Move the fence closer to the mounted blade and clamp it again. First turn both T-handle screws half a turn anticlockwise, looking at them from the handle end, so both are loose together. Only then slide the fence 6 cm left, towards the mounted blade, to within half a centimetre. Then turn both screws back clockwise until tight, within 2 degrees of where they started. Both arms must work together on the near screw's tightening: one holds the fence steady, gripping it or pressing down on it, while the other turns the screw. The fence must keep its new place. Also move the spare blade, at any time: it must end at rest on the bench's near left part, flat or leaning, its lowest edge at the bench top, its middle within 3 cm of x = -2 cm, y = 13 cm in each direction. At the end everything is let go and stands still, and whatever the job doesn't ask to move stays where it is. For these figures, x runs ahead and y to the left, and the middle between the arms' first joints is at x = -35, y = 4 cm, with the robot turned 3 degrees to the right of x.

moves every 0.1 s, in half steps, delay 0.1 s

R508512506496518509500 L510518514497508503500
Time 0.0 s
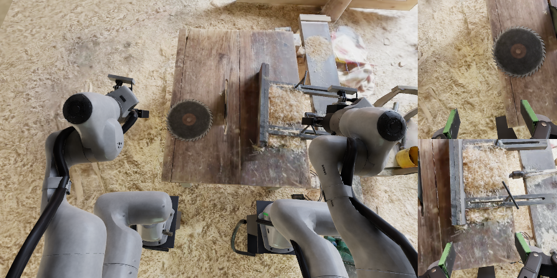C570 R604682335502589545600501494087e582633189 L429683345503590544600501491088e434633199

R514522513495534518500 L520536526494514508500
R525540524490556525493 L535566551489524511500
R529546531488574532493 L542578563487532514500
R536554534484584533488 L549590572483536513500
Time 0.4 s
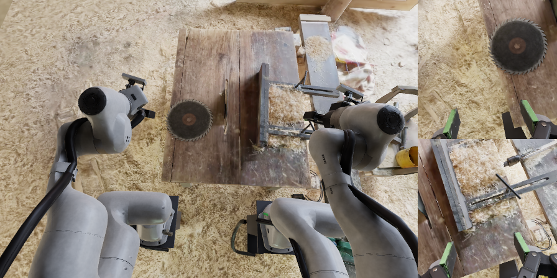C570 R608688338501592540591515462083e579628195 L434692351503592538597506477088e432626208

R537554537484590533494 L550592575483538515500
R537556537484594531489 L550594577483540513500
R535558538483594530494 L550594577484540511500
R537558537484596525489 L550594575484542509500
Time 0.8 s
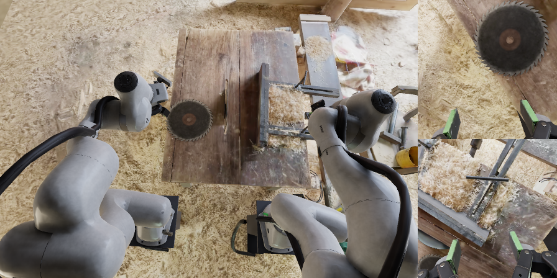C570 R616700344501596528540525412071e573615216 L445713366502597525585511449088e431611238

R538556539484596523494 L552592575483542507500
R535556538484596519489 L554594576481540505500
R535556538484596517494 L553594579483540505500
R537558537482596511490 L552594577483542505500
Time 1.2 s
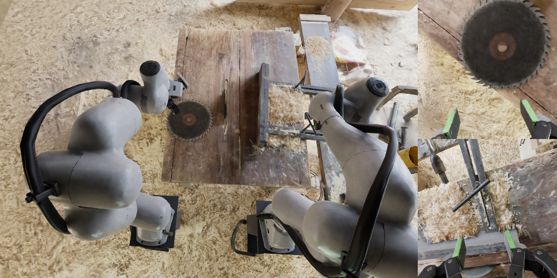C570 R624714352500599515458513410056e577609241 L457736382502600510561507421088e439611275

R539558537482598509494 L552594575482542503500
R534550534485586506491 L547580566484536500500
R529544529487574504495 L541570559485530500500
R520530519490552501495 L526546541489522499500
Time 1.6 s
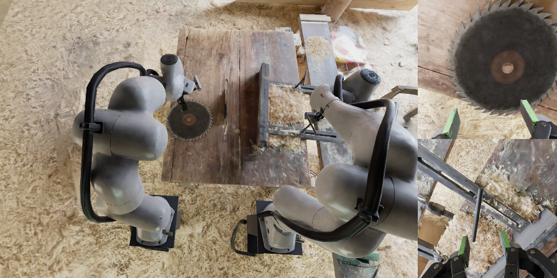C570 R631724358500600505415502448047e585608256 L466752394501600499539499408088e447619298

R514520513492534500500 L518530528493514498500
R507506504496516499500 L510512512498508499500
L503502503
hold
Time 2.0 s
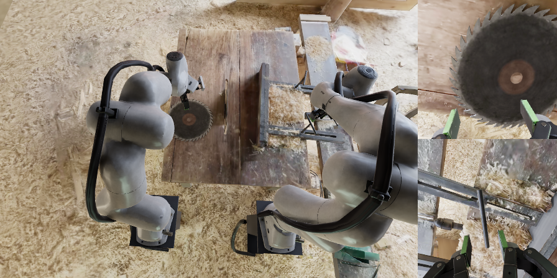C570 R633728360500600500406500467044e590609262 L469758399502600495531495405088e450625306

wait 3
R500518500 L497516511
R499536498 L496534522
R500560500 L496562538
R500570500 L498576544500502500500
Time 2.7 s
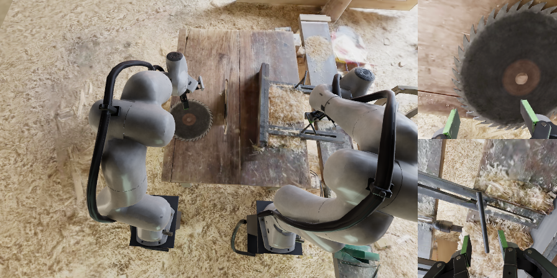C570 R633733360500600500405500467044e591609264 L468762402501600495530495405088e450628310

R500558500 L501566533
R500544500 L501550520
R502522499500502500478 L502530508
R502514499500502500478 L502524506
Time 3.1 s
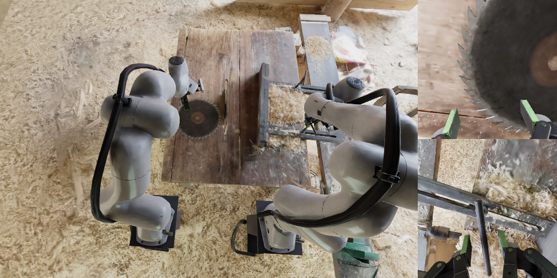C570 R633743360500600500405500468042e596611269 L468774407501600494530494405088e451637318

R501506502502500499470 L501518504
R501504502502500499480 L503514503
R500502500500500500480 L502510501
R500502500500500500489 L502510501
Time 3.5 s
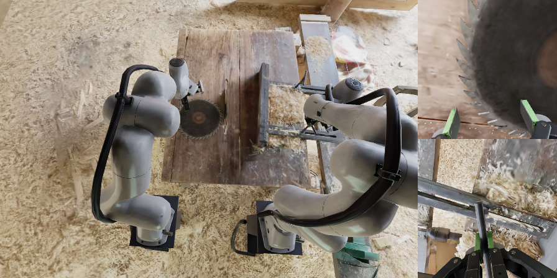C570 R633744360500600500405500468011e597611269 L468777407501600494530494405088e452638320

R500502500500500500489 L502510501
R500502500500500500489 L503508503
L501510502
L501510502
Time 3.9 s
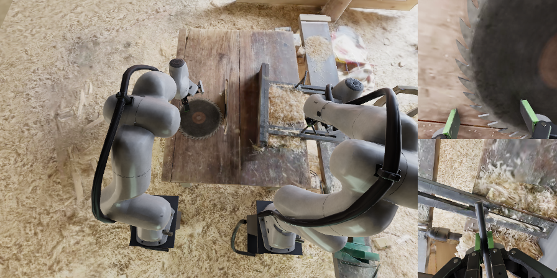C570 R633744360500600500405500468011e597611269 L468778408501600495530495405088e452638320

L501510502
L501510502
L501510502
L501510502
L502510501
L502510501
L501510502
L501510502
L507492502499504498500
L513474503499506498500
L543464507500516500500
L565468509500526500500
L582488512500528500500
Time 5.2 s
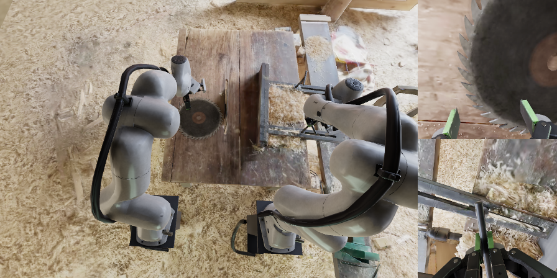C570 R633744360500600500405500468011e597611269 L474773409501600495520495402088e452638319

L577500514500528500500
L558512513500522500500
L544520509500516500500
L518526505500508500500
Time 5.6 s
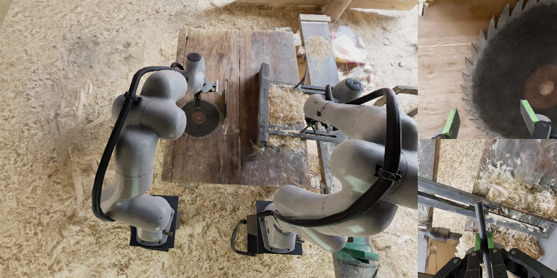C570 R633744360500600500405500468011e596611269 L488773410500600495502495400088e457641320

L505524505
L501516504
L501512504
L502510501
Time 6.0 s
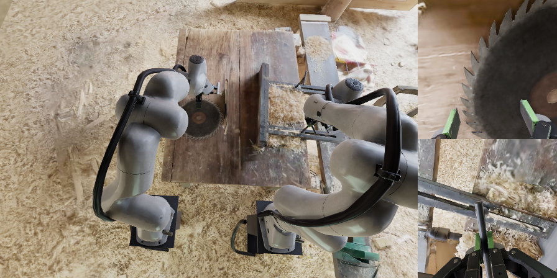C570 R633744360500600500405500468011e596611269 L490776411500600494500494400088e458644322

L502510501
L501510502
L501510502
L501508502
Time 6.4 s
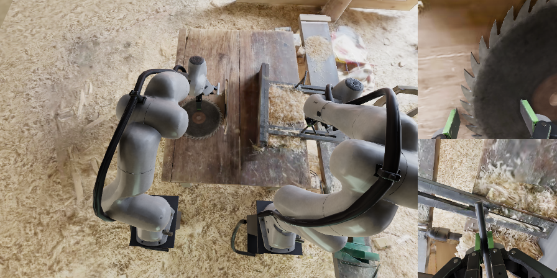C570 R633744360500600500405500468011e596611269 L490778411500600494500494400088e458644322

L501508502
L501508502
L501508502
L502508501
L501508502
L501508502
L502506499
L502506499
L500506500
R500502500500472500490 L501504498
R500502500500444500490 L501500496
R500502500501420502490 L501500489
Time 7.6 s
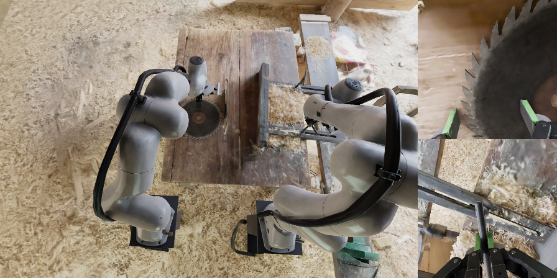C570 R633744360501600500411501455011e596611269 L490778411500600495500495400088e458645322

R500502500501442502490 L501500489
R500502500501438502490 L502500483
R500502500500450500490 L501500487
R500502500501436502490 L500500479
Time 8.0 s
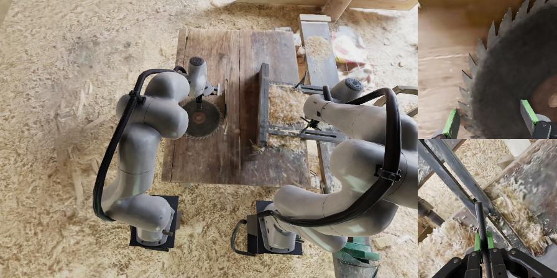C570 R633744360500600500442500418011e597611269 L490778410500600495500495400088e458644322

R500502500500448500490 L500500484
R498502499501434502490 L500498477
R499502498500448500490 L500498485
R498502499501436502490 L500498471
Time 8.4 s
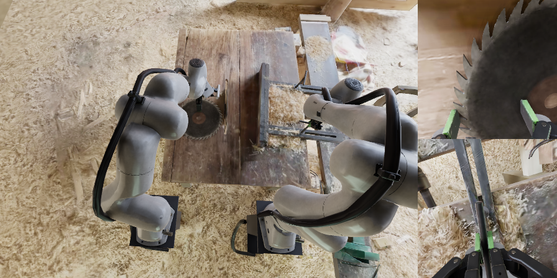C570 R633744360500600500482500402011e597611270 L490778408500600495500495400088e458642321

R499502498500448500490 L500498479
R499502498501438502490 L500498469
R499502498500450500490 L499498480
R499502498501436502490 L500498469
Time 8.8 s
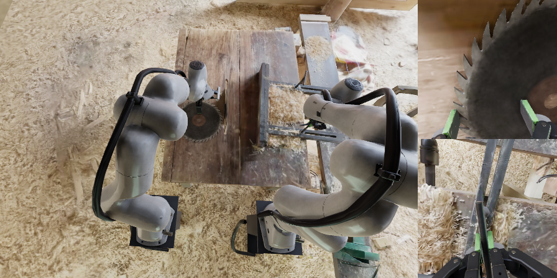C570 R633744360500600500525500403011e597611270 L490778404500600495500495400088e457640319

R499502498500448500490 L500498479
R499502498501436502490 L500498471
R499502498500448500490 L499498480
R499502498501436502490 L500498469
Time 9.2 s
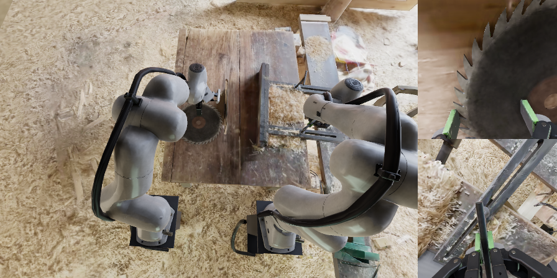C570 R633744360500600500566500425011e597611270 L490778400500600495500495400088e457638318

R499502498500448500490 L500498479
R499502498501436502490 L500498471
R499502498500448500490 L499498480
R499502498501436502490 L500498469
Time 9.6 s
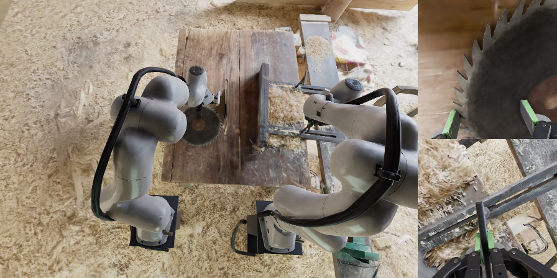C570 R633744360500600500592500460011e597611270 L490778396500600495500495400088e457636316

R499502498500450500490 L500498479
R499502498501436502490 L500498471
R499502498500448500490 L499498480
R499502498501450502490 L500498469
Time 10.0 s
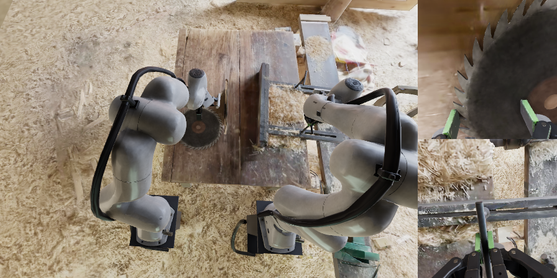C570 R633744360500600500600500498011e597611269 L490778393500600495500495400088e457635315

R499502498500438500490 L501498465
R499502498500452500490 L500498456
R499502498500472500490 L498496455
R499500498500486500533 L498496457
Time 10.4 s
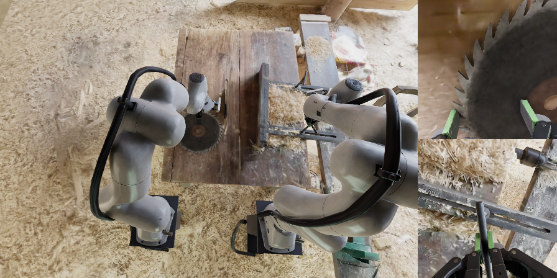C570 R633744360500600500594500533011e596611269 L490778387500600495500495400088e457632312

R499500498500496500533 L498498457
R498482507500500500531 L501498458
R495462518500500500522 L499498459
R489434542499504502513 L499496459
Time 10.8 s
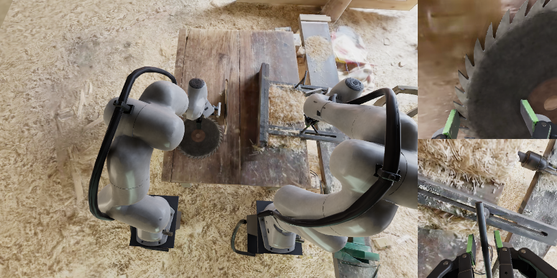C570 R633743361500600500593500536036e596611270 L490778380500600495500495400088e457629309

R486422562499508504500 L498496457
R500444596500520506500 L499496459
R511476615500532508500 L498498457
R521504629498536509500 L499498459
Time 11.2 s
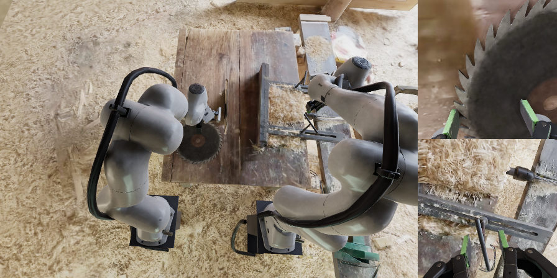C570 R632730376498600501597502525044e598613273 L490778372500600495500495400088e456626306

R523502628496536509500 L499496459
R520494625496536507500 L499496459
R520494625496536507500 L499496459
R522498625496536507500 L498496463
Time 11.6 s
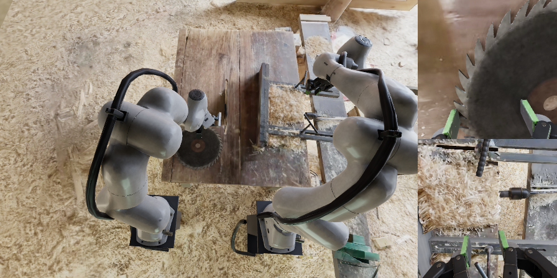C570 R636732402492600501600508498044e610626292 L490778365500600495500495400088e456624303

R522498625496536509500 L499496467
R520496611496532509500 L500496477
R517494597496526507500 L500496484
R510492568497518505500 L498486494
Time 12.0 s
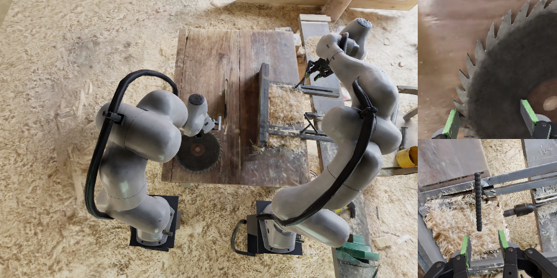C570 R640733425486599501595513473044e615645310 L490778360500600495500495400088e456622300

R507492548497512505500 L498476501
R504492522499506502500 L499480502
R502492508 L499490498
R498492501
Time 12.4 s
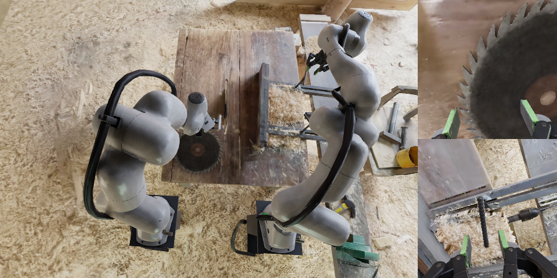C570 R642733433485599501593515465044e615661319 L490775360500600495500495400088e455621298

R500492500
R502496499
R500496500
R498496501
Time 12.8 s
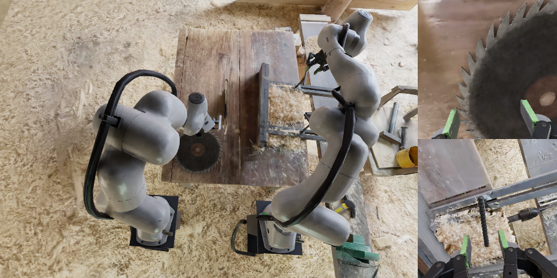C570 R642732433485599501593514465044e615660319 L490775360500600495500495400088e455621298

hold
hold
hold
hold
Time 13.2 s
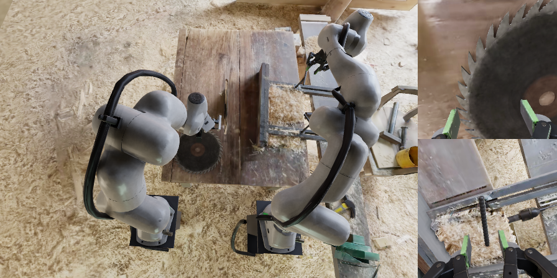C570 R641732433485599501593515465044e615660318 L490775360500600495500495400088e455620297

hold
R498518499 L515472502500492500500
R496534499 L532444502501484502500
R494558500 L552404500501478502500
R492566500 L562390499501474502500
R492558500 L571394503501466502500
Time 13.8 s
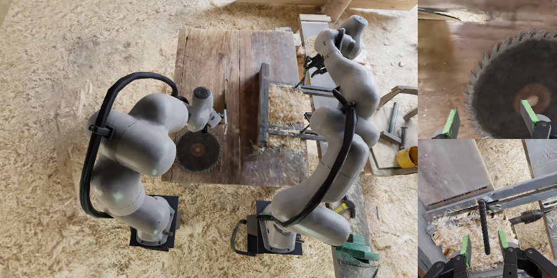C570 R640742433484599500593515465044e615660318 L499758360501600496516496401088e454616289

R496542501 L582404502499462504500
R498518501500502500478 L603434505499454504500
R500512500500502500478 L616452507501446504500
R501506502500502500470 L625484509501442504500
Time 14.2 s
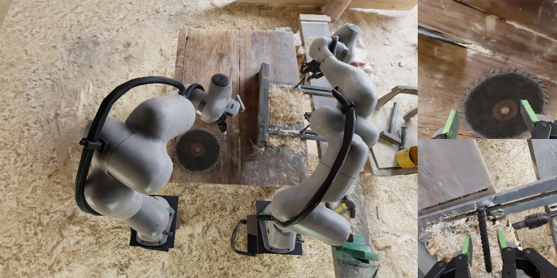C570 R639748433484599501592515465031e616661319 L520742361501600497548497413088e456615284

R501504502500500500480 L629500508501440504500
R501502502500500500479 L627508510503440503500
R501502502502500499489 L628506512503442503500
R499502502502500499489 L628504512503440503500
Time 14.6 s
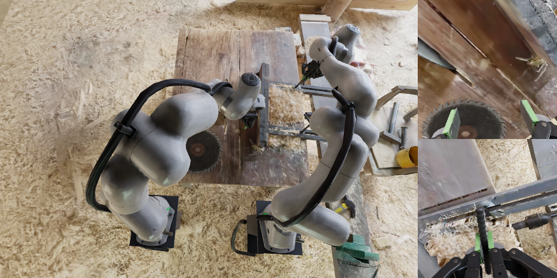C570 R639748433484599501592515465011e616661319 L544742361501600498578498438088e466621290

R499502502500500500489 L628504514501440504500
L613504510503448503500
L596504511503456503500
L565502509503468503500
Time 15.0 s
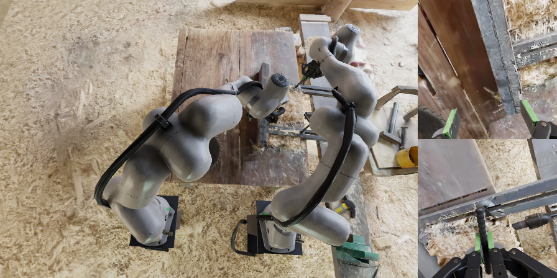C570 R639748432484599500592515465011e616661319 L571743362501600500598499479088e480632295

L546502508501480502500
L521502507501490502500
L505500505
hold
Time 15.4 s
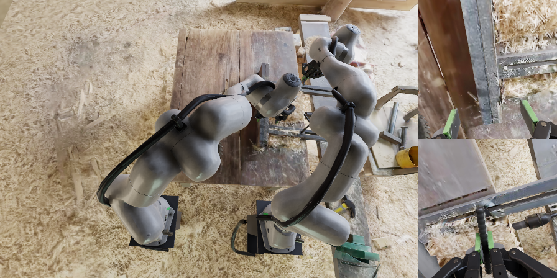C570 R639748432484599500592515465011e616661319 L577743363500600500599500487088e485636296

hold
hold
hold
hold
hold
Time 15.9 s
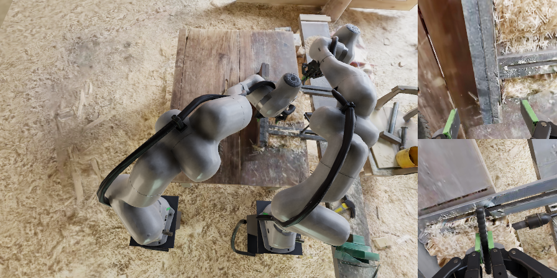C570 R639748432484599500592515465011e616661319 L577743363500600500599500488088e485637296

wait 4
R499502502506474498490 L498514501
R499502502510446499490 L499528502
R499502502514414498490 L501548502499500498492
R499500502516400500490 L502556501499502498492
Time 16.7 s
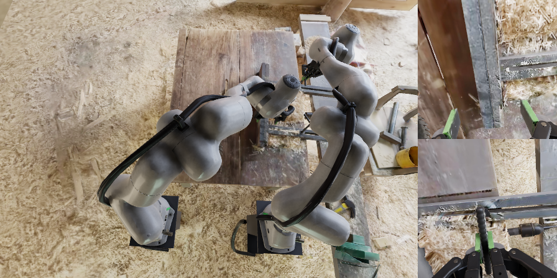C570 R639748432484599501599516493011e616661318 L576747363499600500599501488087e486638297

R499500502511436501490 L500534500499502498494
R499500502511432501490 L502530501500500500494
R499500502516406500490 L500536500500500500494
R499500502512436499490 L500534500
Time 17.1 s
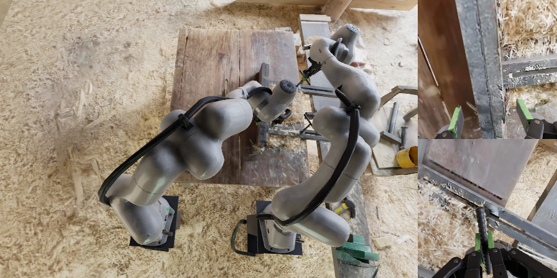C570 R639748433484599500584513553011e618662318 L576755363499600500599501487076e488641298

R499500502513434501490 L502528501
R499500502514406498490 L501514502
R499500502510434499490 L500512500
R498500501511432501490 L501512502499500498482
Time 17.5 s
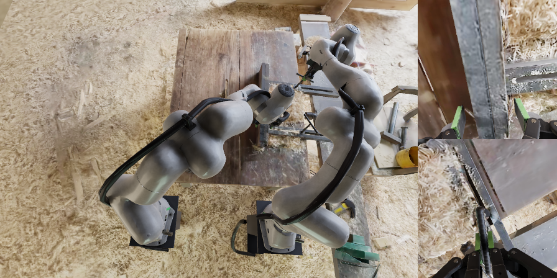C570 R640748433485599501538505592011e620662317 L576761364499600500599501487073e489644300

R498500501516406500490 L501506502501500498482
R498500501511434501490 L500504500500500500485
R498500501511432501490 L499504498500500500484
R498500501514406498490 L502500499500500500489
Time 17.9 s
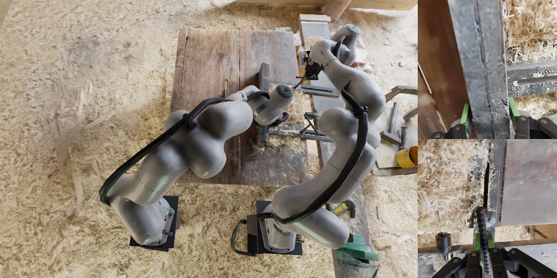C570 R640748433485599501482496598011e621663317 L577762364499600500599500487055e490644300

R498500501510436499490 L500498500500500500489
R498500501510432499490 L500500500500500500460
R498500501515400500490 L498500501500500500460
R498500501515404500490 L498500501500500500460
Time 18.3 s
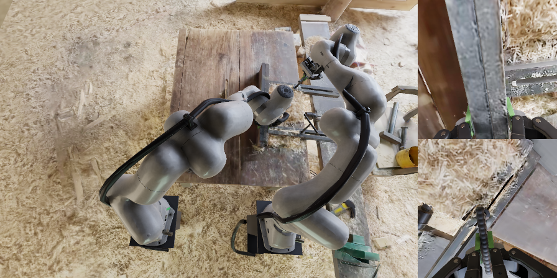C570 R640748433485599501435490575011e622664316 L577762364500600500599500487045e490644300

R498500499513422501490 L498500501500500500460
R498500499508452500490
R498502499504472501490e544540488
R499502498502486501490
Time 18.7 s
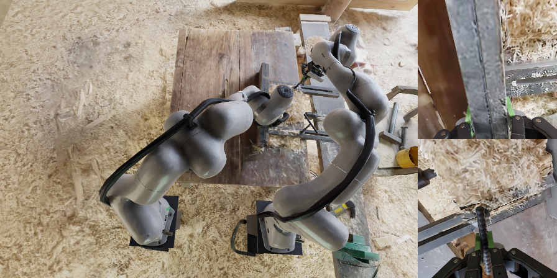C570 R639748433485599501407486535011e625666316 L577762364500600500599500487045e490644300

hold
hold
hold
hold
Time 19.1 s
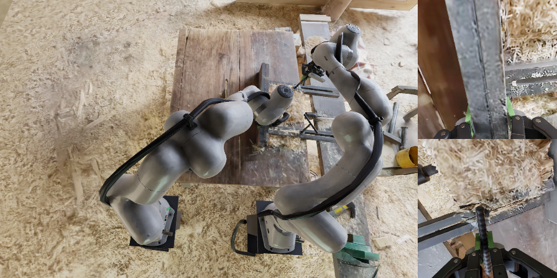C570 R639748433484599502406484531011e629669314 L577762364500600500599500487045e490644300

hold
L488500501
L478500502
L458500505
L442500508
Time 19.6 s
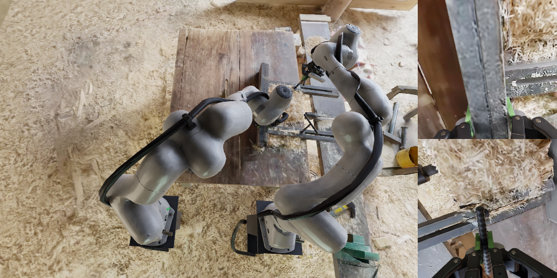C570 R639748433484599502406484531011e629669314 L575762364500600500599500487045e489643300

L438500507
L440500506
L452500505
L462500504
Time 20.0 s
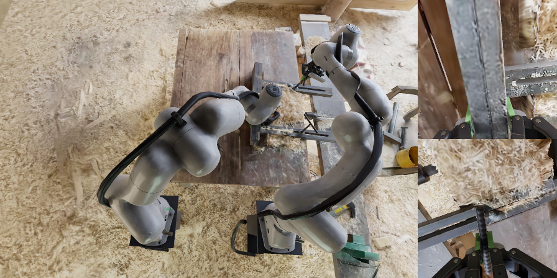C570 R639748433484599502406484531011e629669314 L565762365500600500599500487045e484638300

L474500503
L480500501
L486500502
L488500501
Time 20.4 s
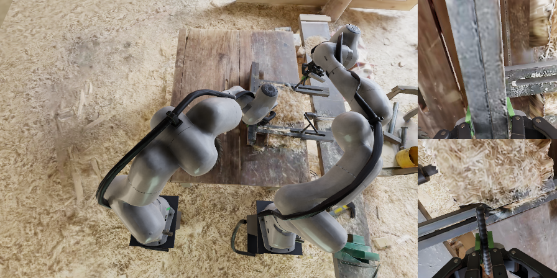C570 R639748433484599502406484531011e629669314 L562762366500600500599500487045e483637299

L490500501
L490500501
L490500501
L490500501
L490500501
L490500501
R499502498494524500490 L496500501
R499502498490550501490 L502500499
R499502498485576500490
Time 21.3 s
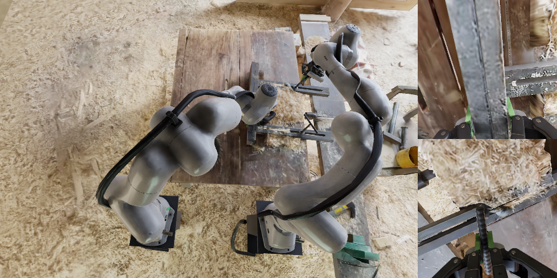C570 R639748433484599501414486548011e629669315 L562762366500600500599500487045e483636299

R499502498484596500490
R498502499484602500490
R498502499484600500490
R498502501484600500490
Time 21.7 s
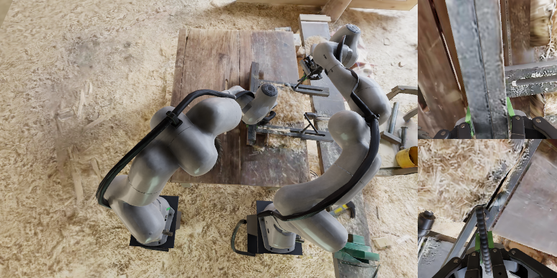C570 R639748433484599501461493592011e627668315 L562762366500600500599500487045e483637299

R498502501484602500490
R498502501484602500490
R498502501485602500490
R498502501485600500490
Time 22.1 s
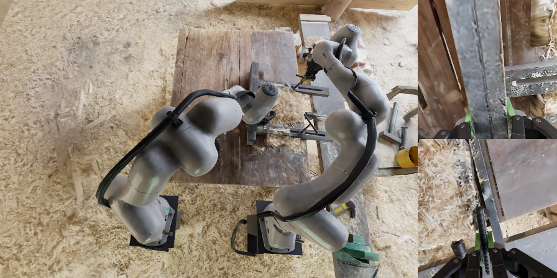C570 R639748433484599500536505593011e625666316 L562762366500600500599500487045e483637299

R499502502485600500490
R499500502484600500490e477486508
R499502502484602500490e475486509
R499502502484602500490
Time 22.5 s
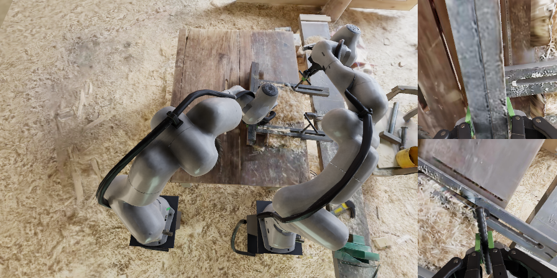C570 R639748433484599500590515540011e623664316 L562762366500600500599500487045e483637299

R499502502485600500490
R499502502487582499490
R499502502491566498490
R499502502494544500490
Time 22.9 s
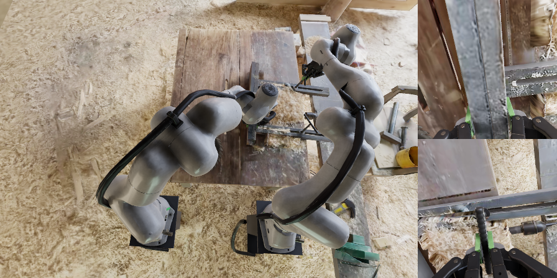C570 R639748432484599500595516474011e620662317 L562762366500600500599500487045e483637299

R499502502498526501490
R499502502498512501490
hold
hold
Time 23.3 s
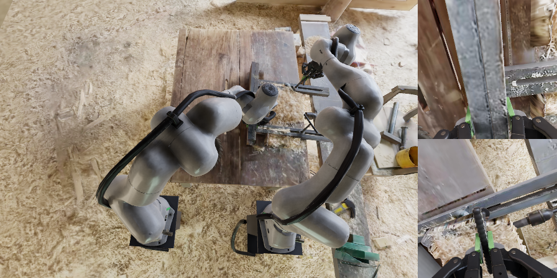C570 R639748433484599501589515458011e619662317 L562762366500600500599500487045e483637299

hold
hold
R501500502502496499533
R499500502502492499533
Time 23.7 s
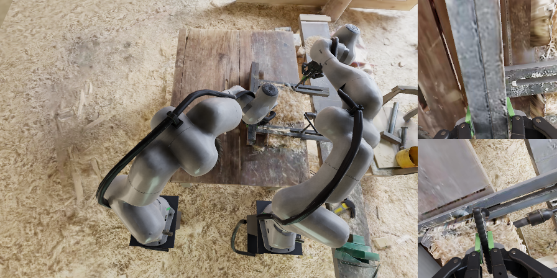C570 R639748433484599501590515458012e619662317 L562762366500600500599500487045e483637299

R500480494502494499531
R501458481500498500522
R499432451501492498513
R492424425501486498500
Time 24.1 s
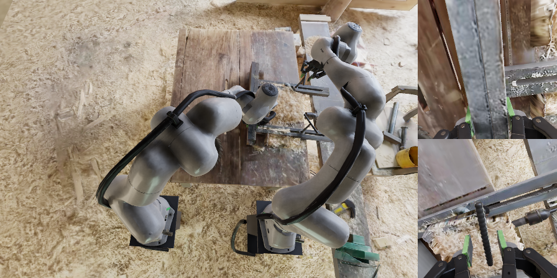C570 R639743431485599501591515461043e619656314 L562762366500600500599500487045e483637299

R483444395503472495500
R480468377504460493500
R478492369506454490500
R478492369506454490500
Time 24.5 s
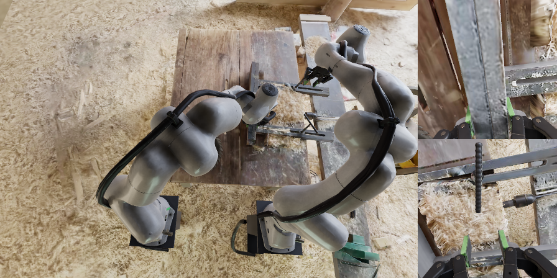C570 R636733410489599500598511484044e617633298 L562762366500600500599500487045e483637299

R476488370504454491500
R476488370504452491500
R480498369502454491500
R485508369502458491500
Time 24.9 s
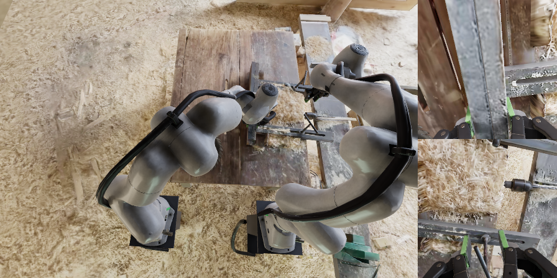C570 R631731384496600500598504519044e607617279 L562762366500600500599500487045e483637299

R498534395501474496500
R508552415501486498500
R514556446500492500500
R515546463
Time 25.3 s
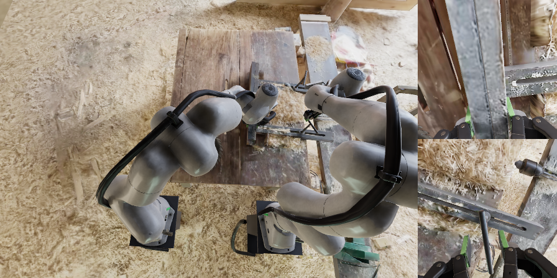C570 R631739364499600500594501535044e596611269 L562762366500600500599500487045e483637299

R509526479500500500478
R508518483499500498478
R506506490499498498470
R501502496499498498480
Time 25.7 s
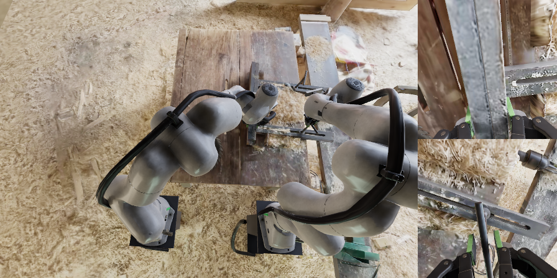C570 R633744360499600500594501535026e598611269 L562762366500600500599500487045e483637299

R501500498500498500490
hold
hold
hold
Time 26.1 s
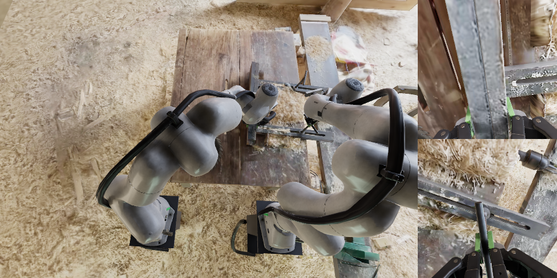C570 R633745360499600500594500535011e598611269 L562762366500600500599500487045e483637299

hold
hold
hold
hold
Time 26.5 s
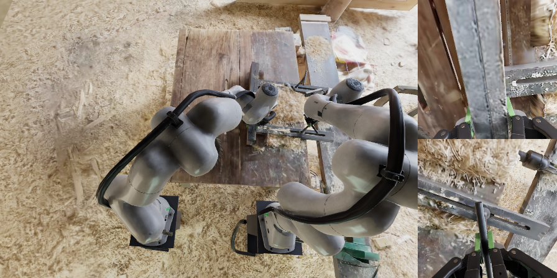C570 R633745360499600500593501536011e598611269 L562762366500600500599500487045e483637299

R499500498499500498489
R499500498499500498489
R499500498500500500489
hold
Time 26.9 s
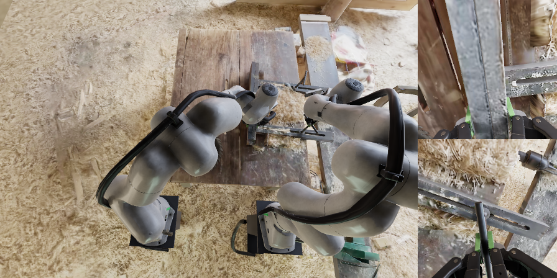C570 R633745360500600500593500536011e598611269 L562762366500600500599500487045e483637299

hold
hold
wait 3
R499500498498526501490
R499500498498550501490
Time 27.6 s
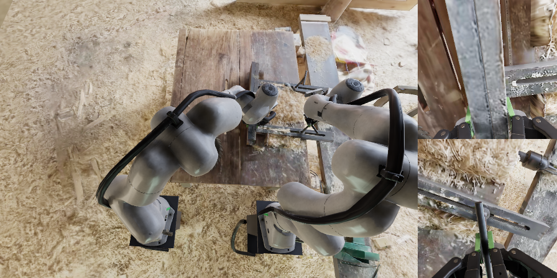C570 R633745360499600501595500532011e598611269 L562762366500600500599500487045e483637299

R499500498498576499490
R499500498498596499490
R499500498498604499490
R499500498498604501490
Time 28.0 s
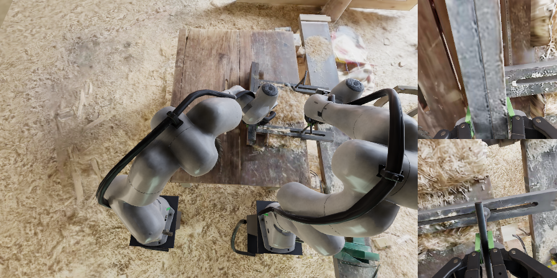C570 R633745360499600501593501463011e598611269 L562762366500600500599500487045e483637299

R499500498498604501490
R499500498498602501490
R499500498498602499490
R499500498498602499490
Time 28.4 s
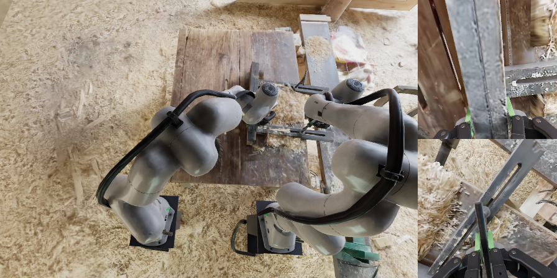C570 R633745360499600501549501413011e597611269 L562762366500600500599500487045e483637299

R498500499498604499490
R498500499498604499490
R498500499498604499490
R498500499498604499490
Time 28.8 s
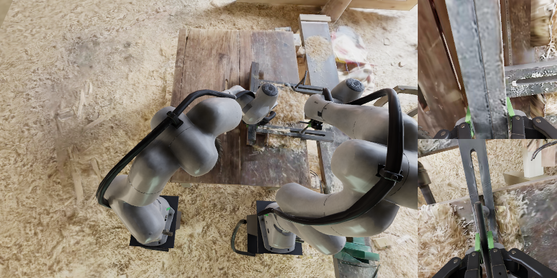C570 R633745360499600501474500403011e597611269 L562762366500600500599500487045e483637299

R498500499498604501490
R498500501498604501490
R498500501498584501490
R498500501498566499490
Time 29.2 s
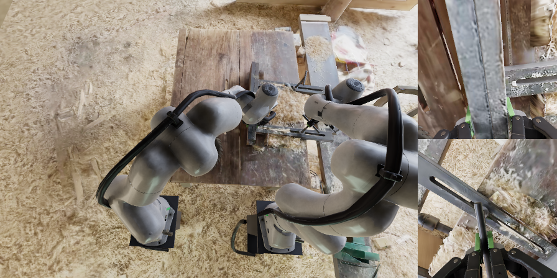C570 R633745360499600500411500454011e597611269 L562762366500600500599500487045e483637299

R498500501499544498490
R500500500499526498490
R498500501500512500490
hold
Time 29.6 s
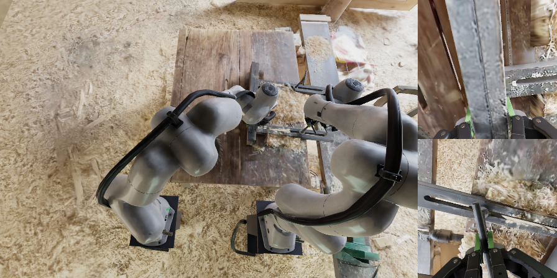C570 R633745360500600500403500474011e597611269 L562762366500600500599500487045e483637299

hold
hold
R498500501500508500490
R498500501500514500490
R498500501500510500490
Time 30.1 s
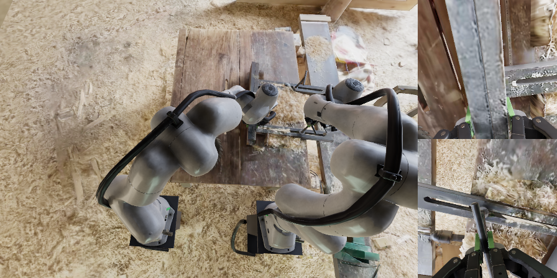C570 R633745360500600500403500477012e597611269 L562762366500600500599500487045e483637299

hold
hold
hold
R498500501500498500540 L502500499500500500540
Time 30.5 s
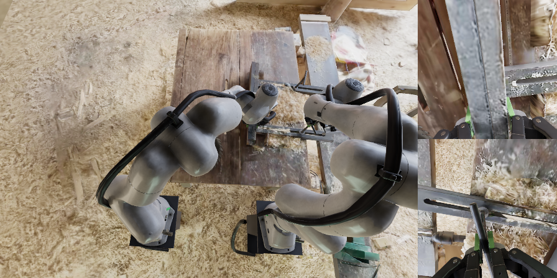C570 R633745360500600500402500479012e597611269 L562762366500600500599500487045e483637299

R498500501500494500540 L502498499500500500540
R499488498500494500540 L502486499500500500540
R502474501500496500540 L497476497500500500535
R501448498500498500540 L496450493500500500525
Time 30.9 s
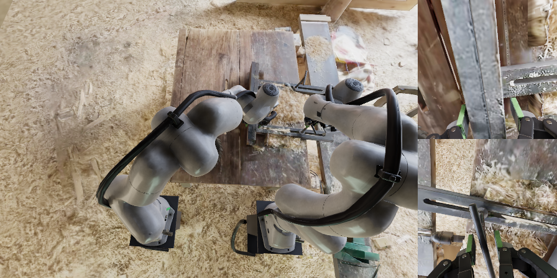C570 R633743359500600500402500478036e596611268 L563761366500600500599500487068e483636299

R501434498500498500540 L495432489500500500515
R500424494500498500537 L494424487500500500506
R500428494501498502529 L494428487
R501444498501496502519 L495448489
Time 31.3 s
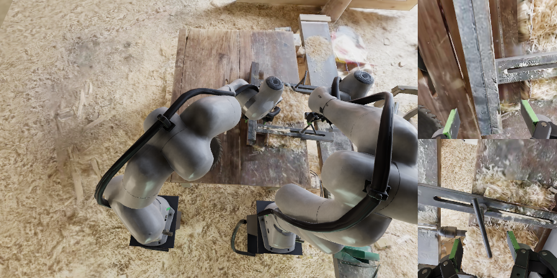C570 R633728357500600500402500479078e588609262 L563745364500600501599500486088e479630295

R502458499500496500510 L495460491
R501482502 L496482495
R501494504 L497494497
R501500504
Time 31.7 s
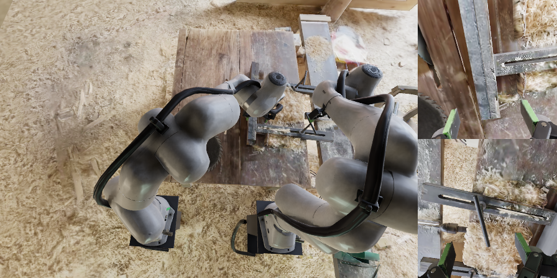C570 R633723357500600499402500478088e585608259 L562740363500600501599500486088e477628293

R501500504
R502500506
R502500506
R501500504
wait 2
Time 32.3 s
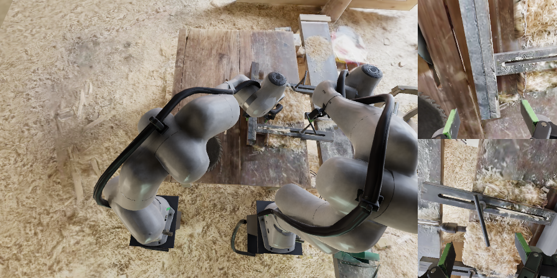C570 R633723357500600500403500477088e585608259 L562740363500600500599500487088e477628293

hold
hold
hold
hold
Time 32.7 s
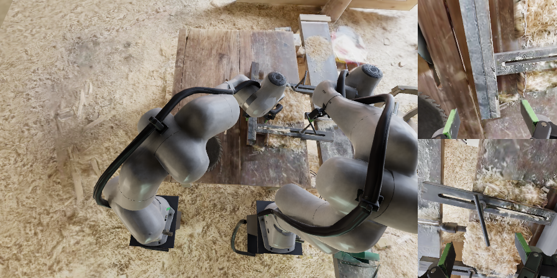C570 R633723357500600500403500477088e585608259 L562740363500600500599500487088e477628293

hold
hold
hold
hold
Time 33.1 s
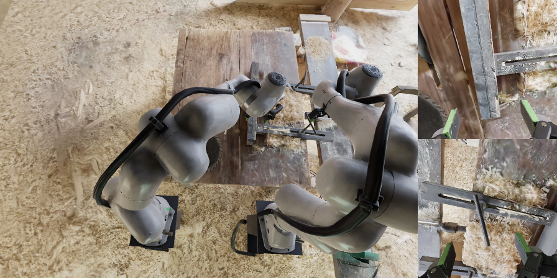C570 R633723357500600500403500477088e585608259 L562740363500600500599500487088e477628293

hold
hold
hold
hold
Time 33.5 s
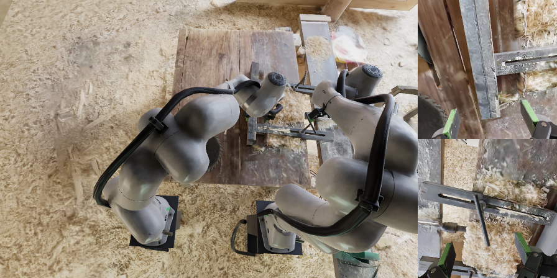C570 R633723357500600500403500477088e585608259 L562740363500600500599500487088e477628293

done
